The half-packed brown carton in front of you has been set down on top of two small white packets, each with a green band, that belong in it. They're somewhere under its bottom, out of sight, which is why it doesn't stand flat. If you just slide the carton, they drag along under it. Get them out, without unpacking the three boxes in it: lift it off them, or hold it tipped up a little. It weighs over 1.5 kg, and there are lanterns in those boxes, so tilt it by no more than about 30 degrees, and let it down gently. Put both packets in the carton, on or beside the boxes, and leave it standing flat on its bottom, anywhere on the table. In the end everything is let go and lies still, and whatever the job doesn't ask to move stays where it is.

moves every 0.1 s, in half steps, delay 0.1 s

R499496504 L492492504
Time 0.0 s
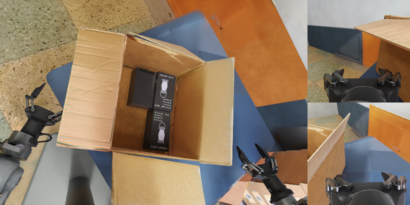C566 R649644242492559580599499510090e623602096 L486678289538526589592500461090e422660143

R496492509501500503500 L484486509497502501500
R495482521500502507500e517470514 L469464520494504501500
R494476530500504510500e524462521 L458446530492504502500e453500548
R491476535498504511500 L456426540491504503500e445504571
R489474538497504512500 L459416542488504504500
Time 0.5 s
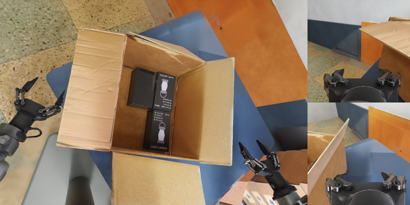C566 R648640247490559580600507507090e627598099 L478671294540535585591497458090e412657153

R489468545499504512500e533476537 L480406544488504504500
R487466547499504512500e532468539 L499404545488502504500e316382672
R485476543497502512500 L531424533482502512500e325340705
R484476545497502512500 L555432525479502513500e384348718
R484476545497504512500 L577444511480500515500e450386713
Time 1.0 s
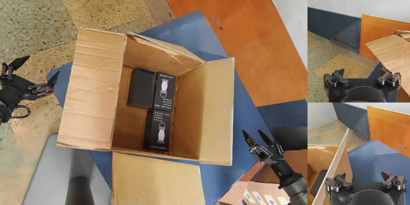C566 R645632258487558580598519503090e633593108 L481652303540548578591492459090e390643189

R481482543497504512500 L585454502483498515500e511434698
R478488543497504512500 L598464484487498513500e555482675
R477488545497504512500 L601466476488498514500e590516663
R472490544495504511500 L603470461492500512500
R471494543495504511500 L597474457494498508500
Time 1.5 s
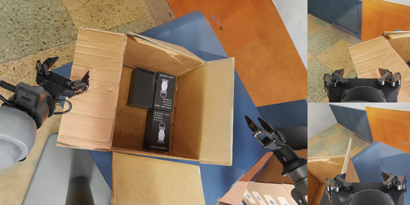C566 R640627269484558580596529497090e639586117 L502645299529562573593498464090e397627232

R468498544495504511500 L587484446496496507500
R468500544497504512500 L569488445498492513500e557214647
R466502542495502514500 L563498432499490516500e604176624
R465500544495502514500e518500548 L558502426502488518500e651184595
R470506540495502511500 L539506432505488518500e670222555
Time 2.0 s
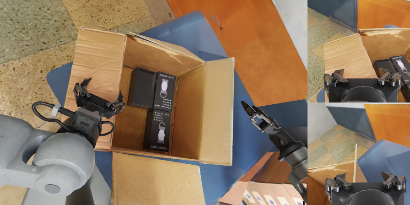C566 R633625278482559579592538493090e643585127 L522643284528567569594496466090e414598258

R469510535496502509500 L526506443508490517500e667286517
R479508524497502508500 L518500466507494512500
R483506515498500506500 L516502477504498505500
R493506507 L507502490e531472494
R498506503e501492506 Le512480493
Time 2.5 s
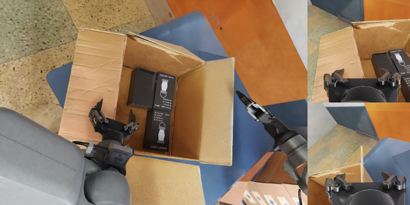C566 R628625285479559578590543491090e646587134 L528645272517567572596506472090e443560264

R500502500e501490503
hold
hold
hold
hold
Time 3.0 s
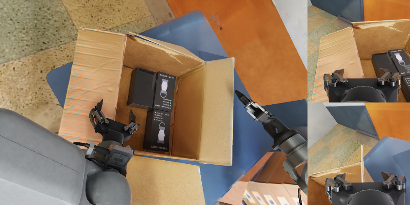C566 R628626285479559578589544491090e646587135 L528644273517567572596506472090e445558264

R498508503500500500490 L501508503
R497514505498500499490 L501516506
R488526511500500500480 L502534511499500502490e522482496
R480534515500500500485 L503548514499500502490e532478495
R474544516500500500478 L499550519502498501488
R469540520502498501485 L499552519500498500493
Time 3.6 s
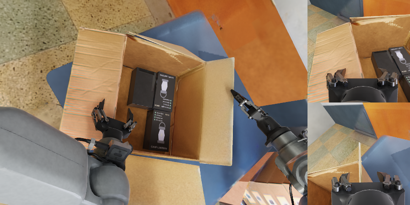C566 R627631287481560577590543489068e647593137 L529652275518567572596506471080e449556264

R477530516501498503490 L499544512e525500502
R481520511 L497530508e524488497
R492506504500500500460 L498510506502500501460
R499502502501500498460e500494500 L499502504502500501460
R497500501501498498460 L501500503500500500460
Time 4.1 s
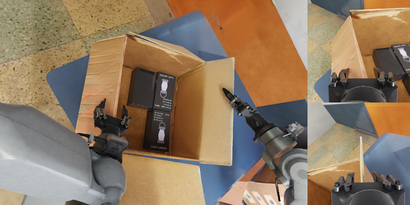C566 R623637290480560578589544490026e647602141 L529659277517567572596506472045e453556264

R498500499500498500474 L503498502500500500460
R497498501500500500487 L503498502501500498466
L502498501501500498480
L504498498500502500482
L504498498500502500483
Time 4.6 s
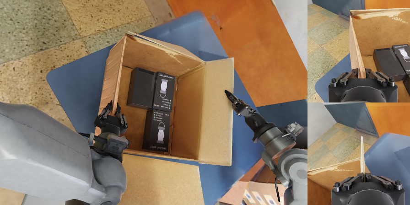C566 R623637290479560577589544490005e647602141 L528660277516567572596506473018e454556264

L504498498501502498483
L504498498
hold
hold
hold
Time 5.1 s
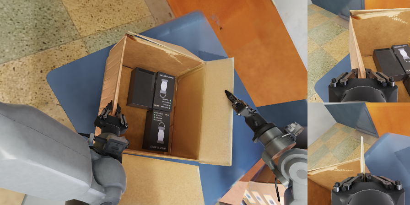C566 R623637290480560577590543490005e647602141 L529659277517567572596506472018e453556264

R499492502 L500496500
R494486501499500497496 L497492501
R486470503501500496496 L490486500498500496490
R481454504502500494496 L486480503497500493490
R478438507503500492496 L484474506498500492490e458478484
R476426510503498492496 L484470506501498491490e460474480
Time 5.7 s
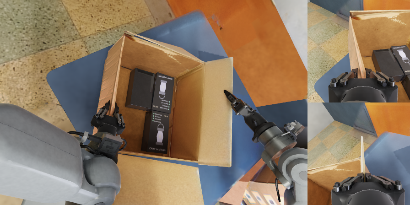C566 R620635289482563576591540488005e647601143 L527657277519568571596503471019e447555263

R475422512504498493496 L484472506501498491490
R476422510503498492496 L486474507500500493490
R481432511504498493496 L488480507
R486442510506498494496 L492484504502498497490
R493460507 L495492504
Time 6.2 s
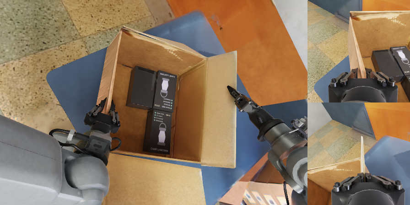C566 R615625290486564576593535488005e648595147 L523652277523567571596497471020e438552259

R497472505 L497496505
R497482505 L497498505
R497482505 L497498505
R498484503 L497498505
R498484503 L497498505
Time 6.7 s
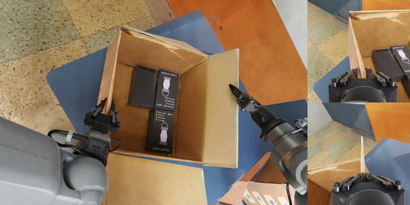C566 R615623291486564576594534489005e648594147 L523651277524566571596497471019e437552259

R498486503 L497498505
R498488503 L498500503
R499492502
R499494502
hold
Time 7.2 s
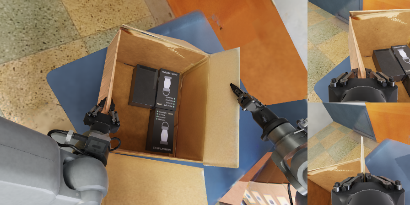C566 R615621291486563577593534489005e648594147 L523651278523566571596497472019e437552259

hold
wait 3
R507500500 L505500503
R512500501 L511500505500502500490
R530502501497502501496 L529500510
R543504500497504501496 L543500512498506499490
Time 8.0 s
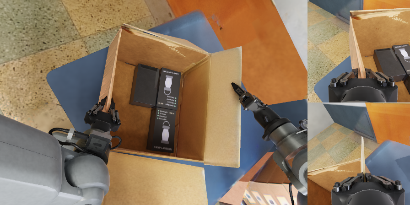C566 R616621291486562577593535489005e648592146 L524652279522567571596497472017e439552260

R564500502498506499496 L563496521501508498490
R574498504498506499496 L574494526501508498490
R589498505498508499496 L586494529501510498490
R593494505498508499496 L591494533502510497490e541530521
R600492505499508497496 L597492535502510497490e540538522
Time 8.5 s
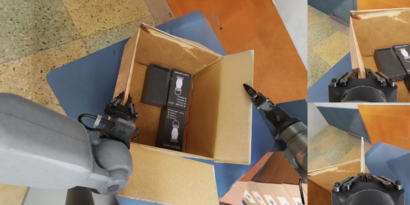C566 R631622293489562577592535484005e648587144 L539652285526567569594498467017e448554262

R601494504499510497496 L599490536501510496490
R597500503498510499496 L597492535499510497490
R594504503498510499495 L593494534501510498490
R593506502497510498495 L593494534501510498490e543550519
R593506502497510498495 L593494534501510498490e539562521
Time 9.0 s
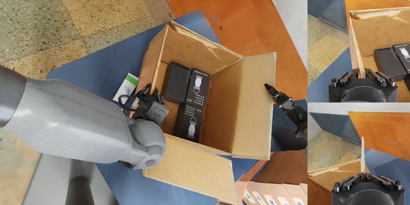C566 R656620294496562579591535477005e647577145 L563652294532567567591498458017e461562267

R593510502497510498495 L594494532499508497490
R593512502496510499495e492452523 L592494531499508497490
R583510503497510501495e489444527 L584494530499506497490e544544506
R577506501497510498495 L577492528501506496490e538552509
R563512499497508498495 L565498522499506497490
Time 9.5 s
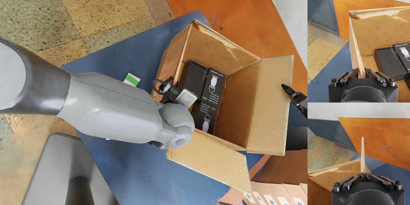C566 R674620296501562579589535471005e645569149 L582652302537567565588497453017e470573269

R553522500497506501496 L554506517
R542540499e492470526 L540520512501504498490e524546504
R530548499497504498495e490470525 L530534509e515560506
R519554493494504498495 L520538499
R513556492 L512538493
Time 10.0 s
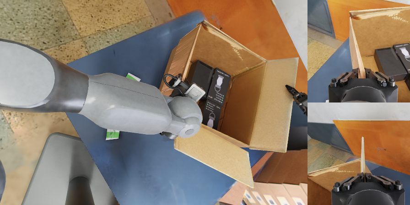C566 R683625297504561579588535469005e644564154 L591658306539566564587497450017e476583270

R508548496 L507530497e501542503
R506542494e495486514 L507526497e498548503
R507540493e493480514 L506522494
R506536494 L506518494
R504530493 L506518494
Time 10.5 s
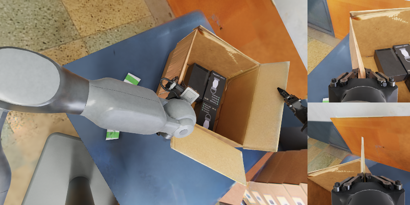C566 R684633297504562579588535468005e644563156 L592665306539566564587497450017e476592270

R506530492 L504520491e497534501
R504526491e496490509 L502516489e497532501
R503522492e496488509 L501514488
R501518491 L501512488
R501516491 L501512488
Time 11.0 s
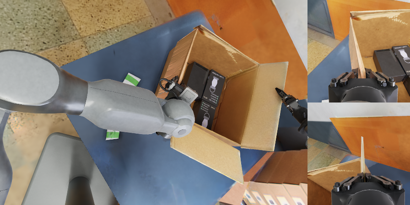C566 R685635297504561579588535468005e643562158 L593666307540565565587497450018e476596270

R501516491 L501512488
R503516492 L501512488
R502514494 L500510490
R502512494 L500510490
R502510494 L500510490
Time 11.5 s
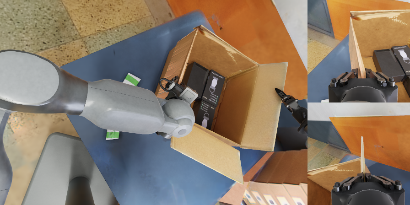C566 R685636297504562578588535467005e643561158 L593666307540565565587496450018e476596270

R501508496 L498510492
R499506497 L498510492
R499504497 L498510492
R499504497 L498510492
R499504497 L498510492
R499504497 L498510492
L498510492
L498510492
L498510492
L498510492
L498510492
L498510492498502503530
L498510492499502502530
L498506496500500500525
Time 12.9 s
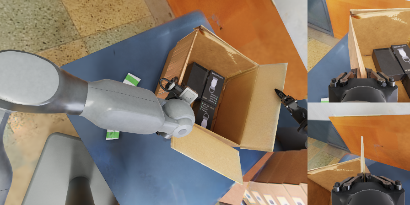C566 R685636296505562578588535467005e643561158 L593667305540566563586496449031e476596270

L498496506503498499508
L498494506
L501496506
L501496503
L501498503
L498486496500502500500
L494476491
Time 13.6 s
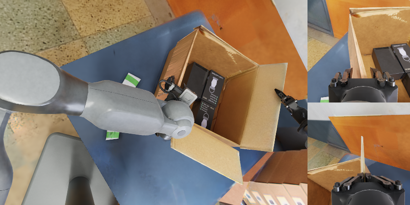C566 R685636296505562578588535467005e643561158 L593667305540566563586497449047e475596270

L486450478499506502500
L482434466499512502500e461488507
Re494486508 L487424445499520502500e454490507
Re494484508 L488434424497524501500
L490442404499530502500
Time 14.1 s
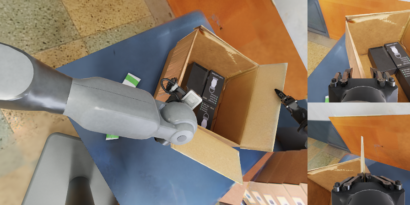C566 R685636296504562578588535467005e643560158 L589654297545568559581498441047e469592271

L490448397499534504500
L491460388497536505488
L490466387498536503488e473496501
L489482388498536503482e477504501
L490492387498534503488
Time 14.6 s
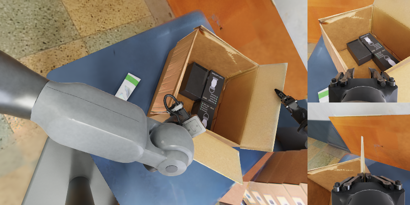C566 R685636296505562578588535467005e642560159 L587644270557570542560500420036e461587272

L490518411498524503493
L494538433499518502500
L496572459499510502500
L498590474
L497598486
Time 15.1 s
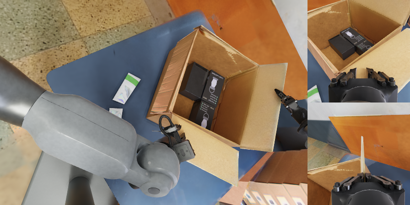C566 R685636296505562578588535467005e642560159 L586652254563571532546500411027e460591272

L499594497
R500502500500500500526 L500586507
R500502500500500500526 L499580512
R502496504501500498521 L501558513
R503486507504500498506 L500540510
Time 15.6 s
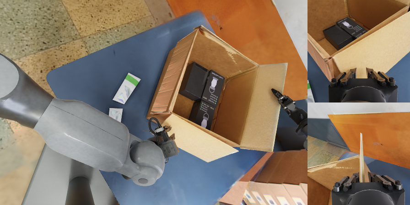C566 R684638295504564577588535467029e642560159 L587673255563572531545500411026e462602272

R503488507 L501518506
R501492506e497494505 L499510502e499516497
R501494503 Le498514499
hold
L499498504
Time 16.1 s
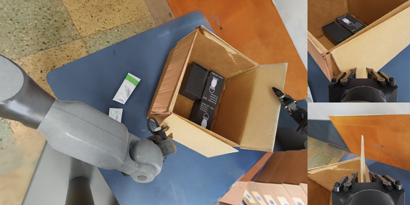C566 R685637296504562578588534468029e642559159 L587675255562572531545500411026e462604271

L498500506
L499500504
hold
hold
hold
R502488497500500500515 L486494503
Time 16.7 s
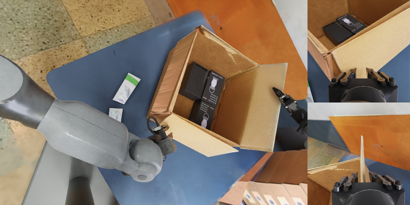C566 R685637296505562578588534467029e642558158 L587675255562572531545499411026e460604271

R504478493500500500515 L473488504500498500500
R502452487498500499539 L443472505501494498500
R500432483498498496532 L423460503502494497500
R468418490500498490537 L406452511503494495513
R438422495497498486522 L402448516503494495513e384486482
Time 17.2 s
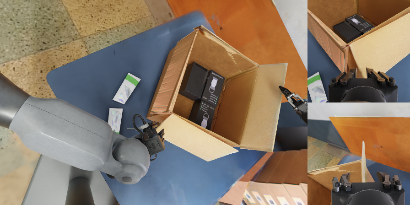C566 R685627293506563577589532467072e641555155 L574670259561571535550500413028e448602270

R394442503496492488512 L403444533503494495529e377484472
R379460507495492487500e482472473 L407442541502494494522
R366490506493492488500e487480484 L406438553503492495533
R359502508496490492500 L407438555503492495522
R360516507494490494500 L407442555503492495525
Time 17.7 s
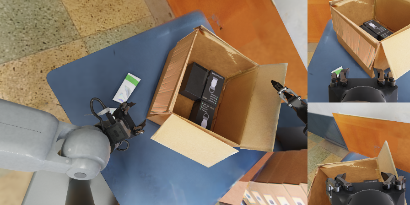C566 R660618293511566574592521468088e636548149 L549656271561567542556501417069e417596261

R364524505494492494500 L404446556503492495514
R364534502493492493500 L399456553503492495508
R363540499493490493500 L395464552504490493500
R364542495493490493500e494490537 L391472547503490495500
R365544493494490494500e497496544 L388474545503492495500
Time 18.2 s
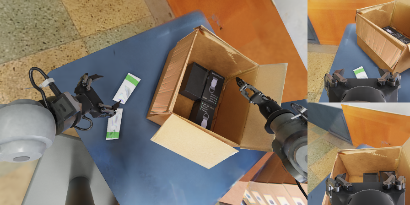C566 R626626294512569572595513472088e632541156 L519645287560563549563500423088e389592236

R362546493495490497500 L388474547503492495500
R365550488493490496500 L386476551503490495500
R366550487494490494500e486492575 L398478547502490497500
R368552485494490494500e488502581 L407480541502492497500
R365556481493490496500 L440484527502496497500
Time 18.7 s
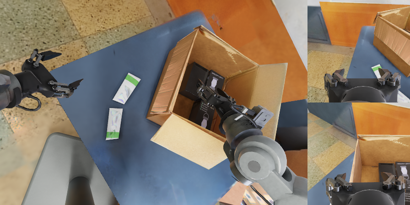C566 R595636292511570571597509477088e628538172 L493639298559560555568500427088e376594212

R368558478493488496500 L464492517
R371562473494488494500e471514604 L491496503
R375566471492490494500e474532610 L497496501
R378578463492490497500 L504498498
R387584460494490498500 L504498498
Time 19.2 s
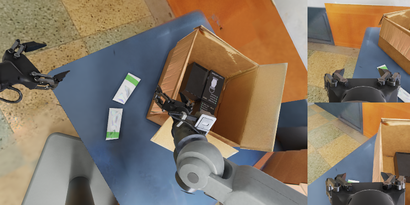C566 R569648288510571569598505481088e621541193 L488638301558559556569500428088e374595206

R403598447491490496500e460558613 L504498498
R414604444491492496500e465580609 L504498498
R426614438490494500500 L504498498
R437618433490492500500
R452620429491494499500e460602584
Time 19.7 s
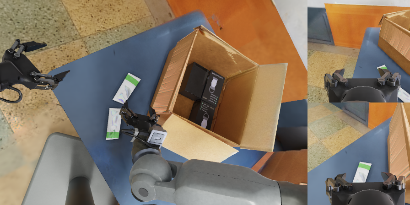C566 R548673276508574567599503485088e609557220 L488638301558559556569500428088e374595206

R460624427489496498500e467622574
R461628423488496499500
R464622428491496499500
R469614431492498497500e464628539
R472606435494498498500e480636523
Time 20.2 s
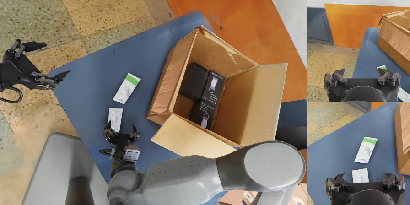C566 R540700261508577564599499488088e598581235 L488638301558559556569500428088e374595206

R478582447493500503500
R486554464
R493524486e508540496
R497510493e513526492
hold
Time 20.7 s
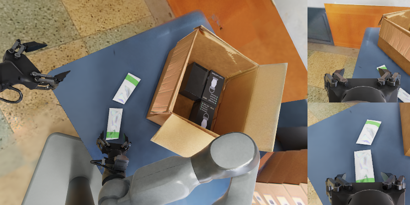C566 R537712253508579561599500488088e596598237 L488638301558559556569500428088e374595206

hold
R496498502
R496500502
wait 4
R503510509
R507522519
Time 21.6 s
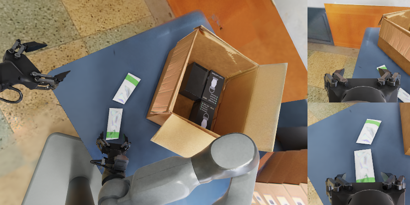C566 R537713254507579561599500488088e598601236 L488638301558559556569500428088e374595206

R516542537e546548471
R522558546498500499500e557564462
R523562537
R517554528
R506538516e522548474
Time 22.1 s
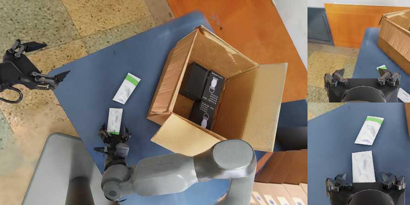C566 R540723263507579561599500489088e605609231 L488638301558559556569500428088e374595206

R504526508e526546472
R504516498497502501460
R504506498500500500460
R499500497500500500460
R497504493497500501460
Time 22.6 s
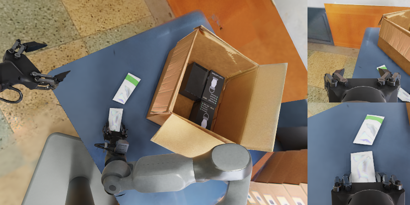C566 R541726265508578562599500488056e608615228 L488638301558559556569500428088e374595206

R497506491497498501460
R497506491497498501460
R498506492497498501460
R498492492
R498478492
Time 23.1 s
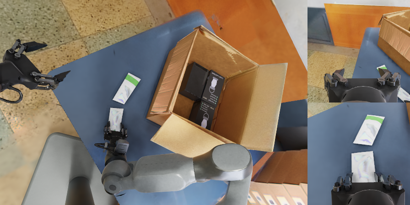C566 R540726265507579561599500489051e609614228 L488638301558559556569500428088e374595206

R499448494
R497424501e527470489
R496432502e525476488
R498452503
R500476500
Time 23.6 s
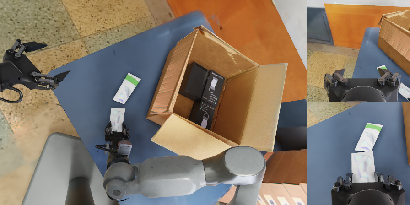C566 R540713264507579561599500489051e612609226 L488638301558559556569500428088e374595206

R500490500
hold
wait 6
R503488507
R507476512500502500490
R515444532502506501490
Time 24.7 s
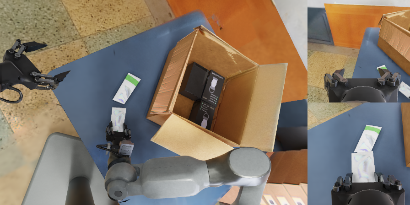C566 R541710265507579561599500489051e614605225 L488638301558559556569500428088e374595206

R522420542501508503490
R530396559502510504490
R534388564503510502490e531414480
R537384566503510502490e526410476
R537382566503510502490
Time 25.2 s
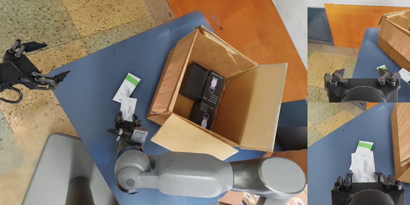C566 R548691274510581558598500482051e620592221 L488638301558559556569500428088e374595206

R542382567505512503490
R546384567505512503490
R556388564503510502490e525434456
R562392566506510502490e523438455
R576398563506512502490
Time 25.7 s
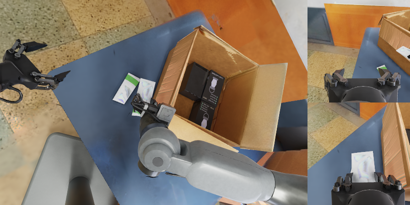C566 R558665287513581557597502475051e627577212 L488638301558559556569500428088e374595206

R583410556505512503490
R599430553505510503490
R611446546506510502490
R623470535505510503490
R627488530503508502490
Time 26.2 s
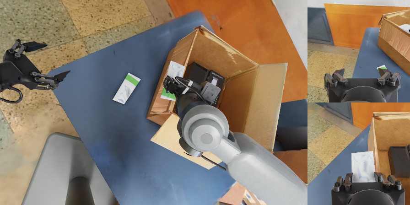C566 R582648300515579559595505469051e636572197 L488638301558559556569500428088e374595206

R633512525502510501490
R631526524503510499490
R625548519500510500490e524540458
R620562516500508500490e520540467
R611574515497508501490
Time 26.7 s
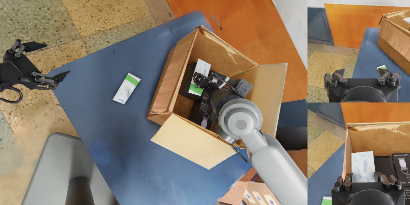C566 R611654307518578560593506464051e643578186 L488638301558559556569500428088e374595206

R609580511496508499490
R605586513497508498490
R603590512498508496490
R600594510498508496490
R598594508497508498490
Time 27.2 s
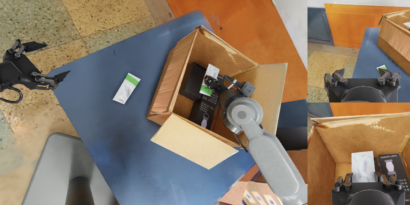C566 R633672311522578558592505460051e644585185 L488638301558559556569500428088e374595206

R595594509497506498490
R595594509498506496490
R583590506498506496490
R570584504498504496490
R544566503
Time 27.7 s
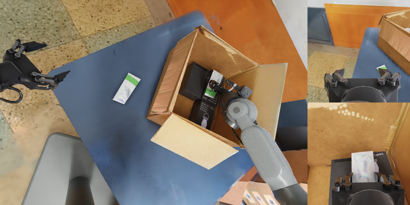C566 R655693314525578557590503456051e643591189 L488638301558559556569500428088e374595206

R526554498
R509536501
R504524501
R502510501
R503504499
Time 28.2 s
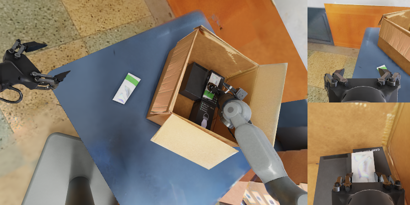C566 R659702314526579556589502455051e641595193 L488638301558559556569500428088e374595206

hold
hold
R502502501499502497523
R502502501498502499523
R497502501500500500520
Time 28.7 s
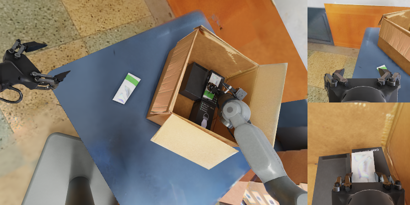C566 R659703314527578556589501455067e641595193 L488638301558559556569500428088e374595206

R500500500500500500506
hold
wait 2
R498490499
R498478499
R484446502
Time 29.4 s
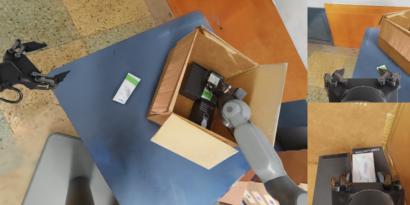C566 R659702313527579555589501455072e641595193 L488638301558559556569500428088e374595206

R472424503
R443402510
R427396508
R411392510
R410394509
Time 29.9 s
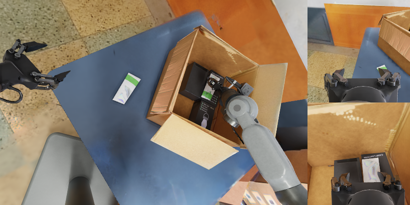C566 R646681313528579554589500454072e643587189 L488638301558559556569500428088e374595206

R405396508506498502500
R403398507
R397402505504498501516
R393404508503498499516
R383416508503496499513
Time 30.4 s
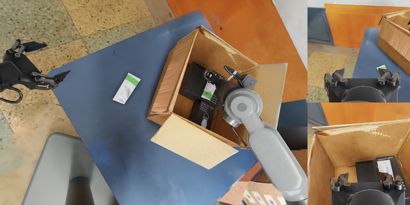C566 R624659312528579555588501453085e641580192 L488638301558559556569500428088e374595206

R380426510
R372448507501496498500
R366462508501494498500
R360482507499494497500e450488575
R362494503499494497500
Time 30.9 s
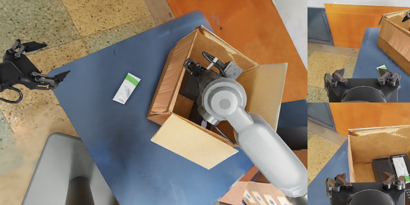C566 R599648313529578556589500454088e633574203 L488638301558559556569500428088e374595206

R362524496498494499500
R370542492
R388570484496496499500
R401588479496494499500
R425606471e452528550
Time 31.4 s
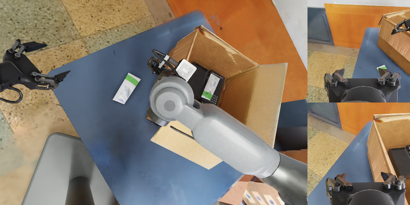C566 R568659311529578556589499455088e619577221 L488638301558559556569500428088e374595206

R437618465494498501500e454532543
R447620464
R453620466
R458624462496498502500
R459626460
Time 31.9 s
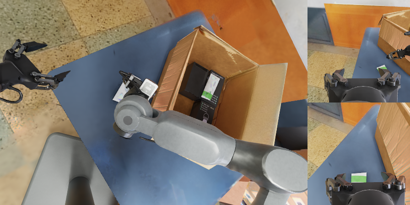C566 R556684304528579554590499456088e610586230 L488638301558559556569500428088e374595206

R467616463496500502500
R467610463e463558519
R478578475e472540513
R483552482
R493520496
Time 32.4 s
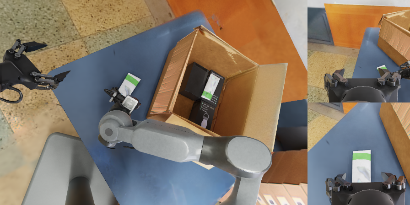C566 R549709296526581553590499456088e603600234 L488638301558559556569500428088e374595206

R497508498
hold
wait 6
R505512511
R509524518
R519546530499502502500
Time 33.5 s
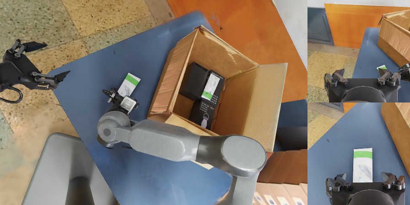C566 R549712298526581553590500456088e601603234 L488638301558559556569500428088e374595206

R524562540
R525562534
R519556522e493552493
R508540513e496546492
R502530504
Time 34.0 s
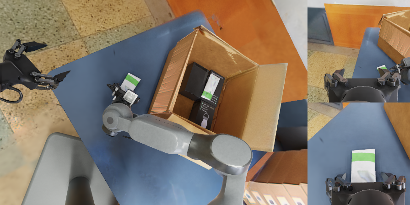C566 R554725305526581553590500456088e600611233 L488638301558559556569500428088e374595206

R501512503500502500460
R499502502500502500460
R496500499499500502460
R496500495499500502460
R498500496499500502460
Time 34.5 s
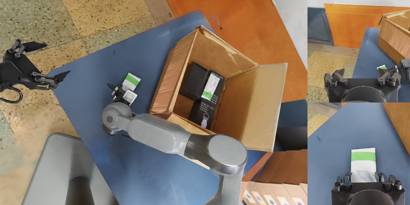C566 R554726306527580553589500455055e600614233 L488638301558559556569500428088e374595206

R499500494497500501460
R498500496497500501460
R499486497
R499472497
R500442500
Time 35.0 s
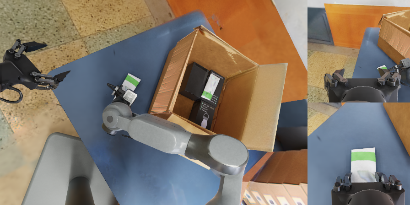C566 R554725305527581552589499455055e600613233 L488638301558559556569500428088e374595206

R499422502e526470494
R498430506e524476492
R497450505
R500476500
R500488500
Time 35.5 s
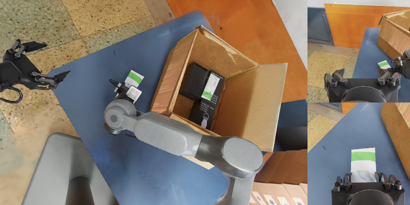C566 R554712305527581552589500455055e604607232 L488638301558559556569500428088e374595206

R501496498
hold
hold
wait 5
R502486504
R507470507
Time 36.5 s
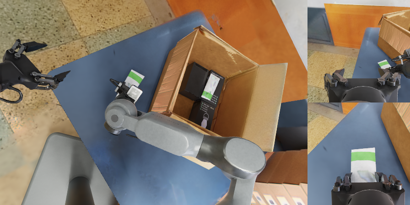C566 R554711305526581552589500455055e605605232 L488638301558559556569500428088e374595206

R518434517
R526406522503498499490
R534380532504496501490
R537374530
R544370532504498501490
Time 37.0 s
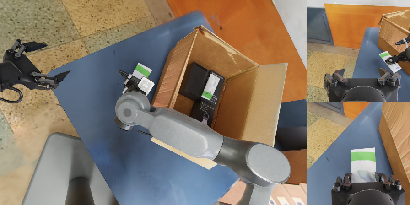C566 R560689309525581552590499457055e612593228 L488638301558559556569500428088e374595206

R544370532
R551372528503498502490e539426461
R556372528503496502490e540432455
R574382526
R585394521504500501490
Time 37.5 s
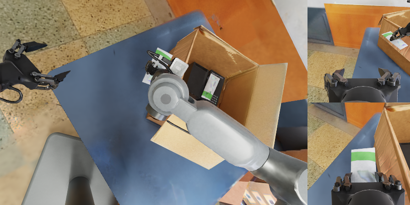C566 R572659315522581554592500462055e623579218 L488638301558559556569500428088e374595206

R605420513503500502490
R618438508
R634472502
R638494499503504502490
R636532495e547532435
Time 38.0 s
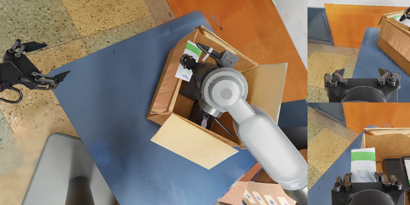C566 R595647317520581556593502464055e633575204 L488638301558559556569500428088e374595206

R629554495
R609586496
R599602500
R584620501496504499490
R575624503496504499490
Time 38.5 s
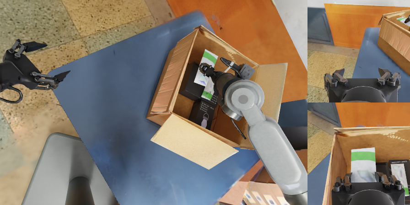C566 R621662318520580557593503463055e640583194 L488638301558559556569500428088e374595206

R566628506
R562630508
R552626506
R545618504498502496490
R530592501
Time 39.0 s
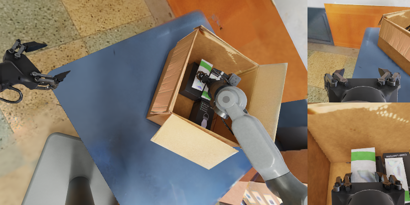C566 R636691321521580556592503461055e639593197 L488638301558559556569500428088e374595206

R517572497
R507544500
R503528499
R502514501
R503506499
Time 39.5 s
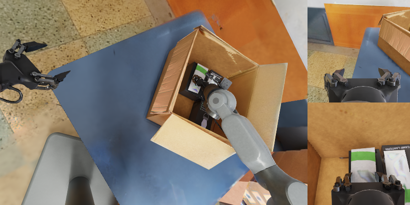C566 R639703321522580555592502461055e637598201 L488638301558559556569500428088e374595206

R503504499
R503504499
R503504499
R503504499
hold
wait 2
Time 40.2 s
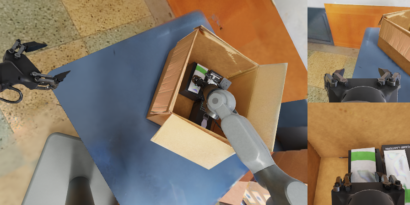C566 R639704321522580555592502461055e637598201 L488638301558559556569500428088e374595206

hold
R500500500500500500520
R500500500500500500521
R500500500500500500518
R500500500500500500506
hold
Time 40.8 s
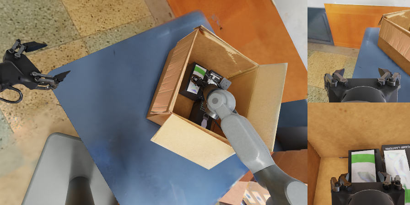C566 R639704321522580555592502461074e637598201 L488638301558559556569500428088e374595206

hold
hold
R500488500500500500511
R498478499500500500511
R491448492500500500512
R484424484499500502506
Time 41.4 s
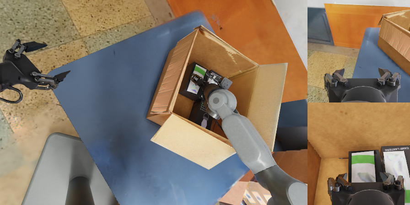C566 R639701321523581555592501461084e638597200 L488638301558559556569500428088e374595206

R470398477
R464386468
R455382460
R454382457
R450382456
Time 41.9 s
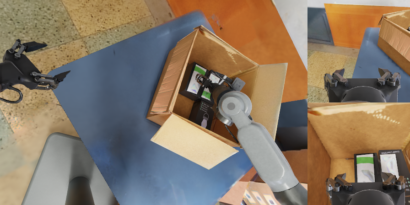C566 R631678312523581554592500461088e642588190 L488638301558559556569500428088e374595206

R451382455
R451382455
R453382456
R456390458
R461398461
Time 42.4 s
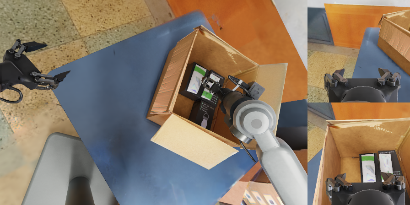C566 R620652300522581554592501461088e645581180 L488638301558559556569500428088e374595206

R470426473
R480448484
R490476490e498484492
R495488497e499486494
R498496499
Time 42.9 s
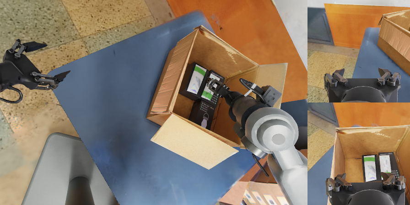C566 R615639295522581555592501461088e645577177 L488638301558559556569500428088e374595206

R496498499
R496500499
hold
hold
hold
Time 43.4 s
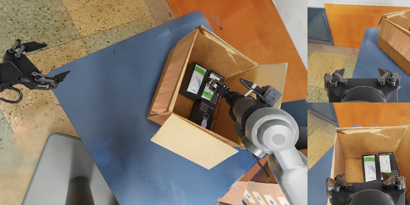C566 R615638295522581555592501461088e645576176 L488638301558559556569500428088e374595206

hold
hold
hold
hold
hold
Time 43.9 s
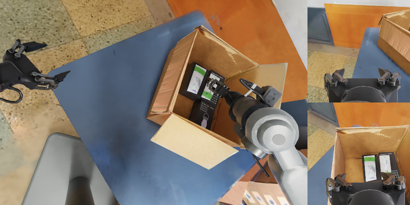C566 R615638295522581555592501461088e645576176 L488638301558559556569500428088e374595206

hold
hold
hold
hold
hold
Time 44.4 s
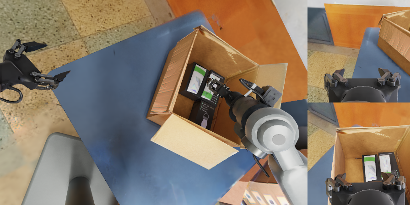C566 R615638295522581555592502461088e645576176 L488638301558559556569500428088e374595206

done
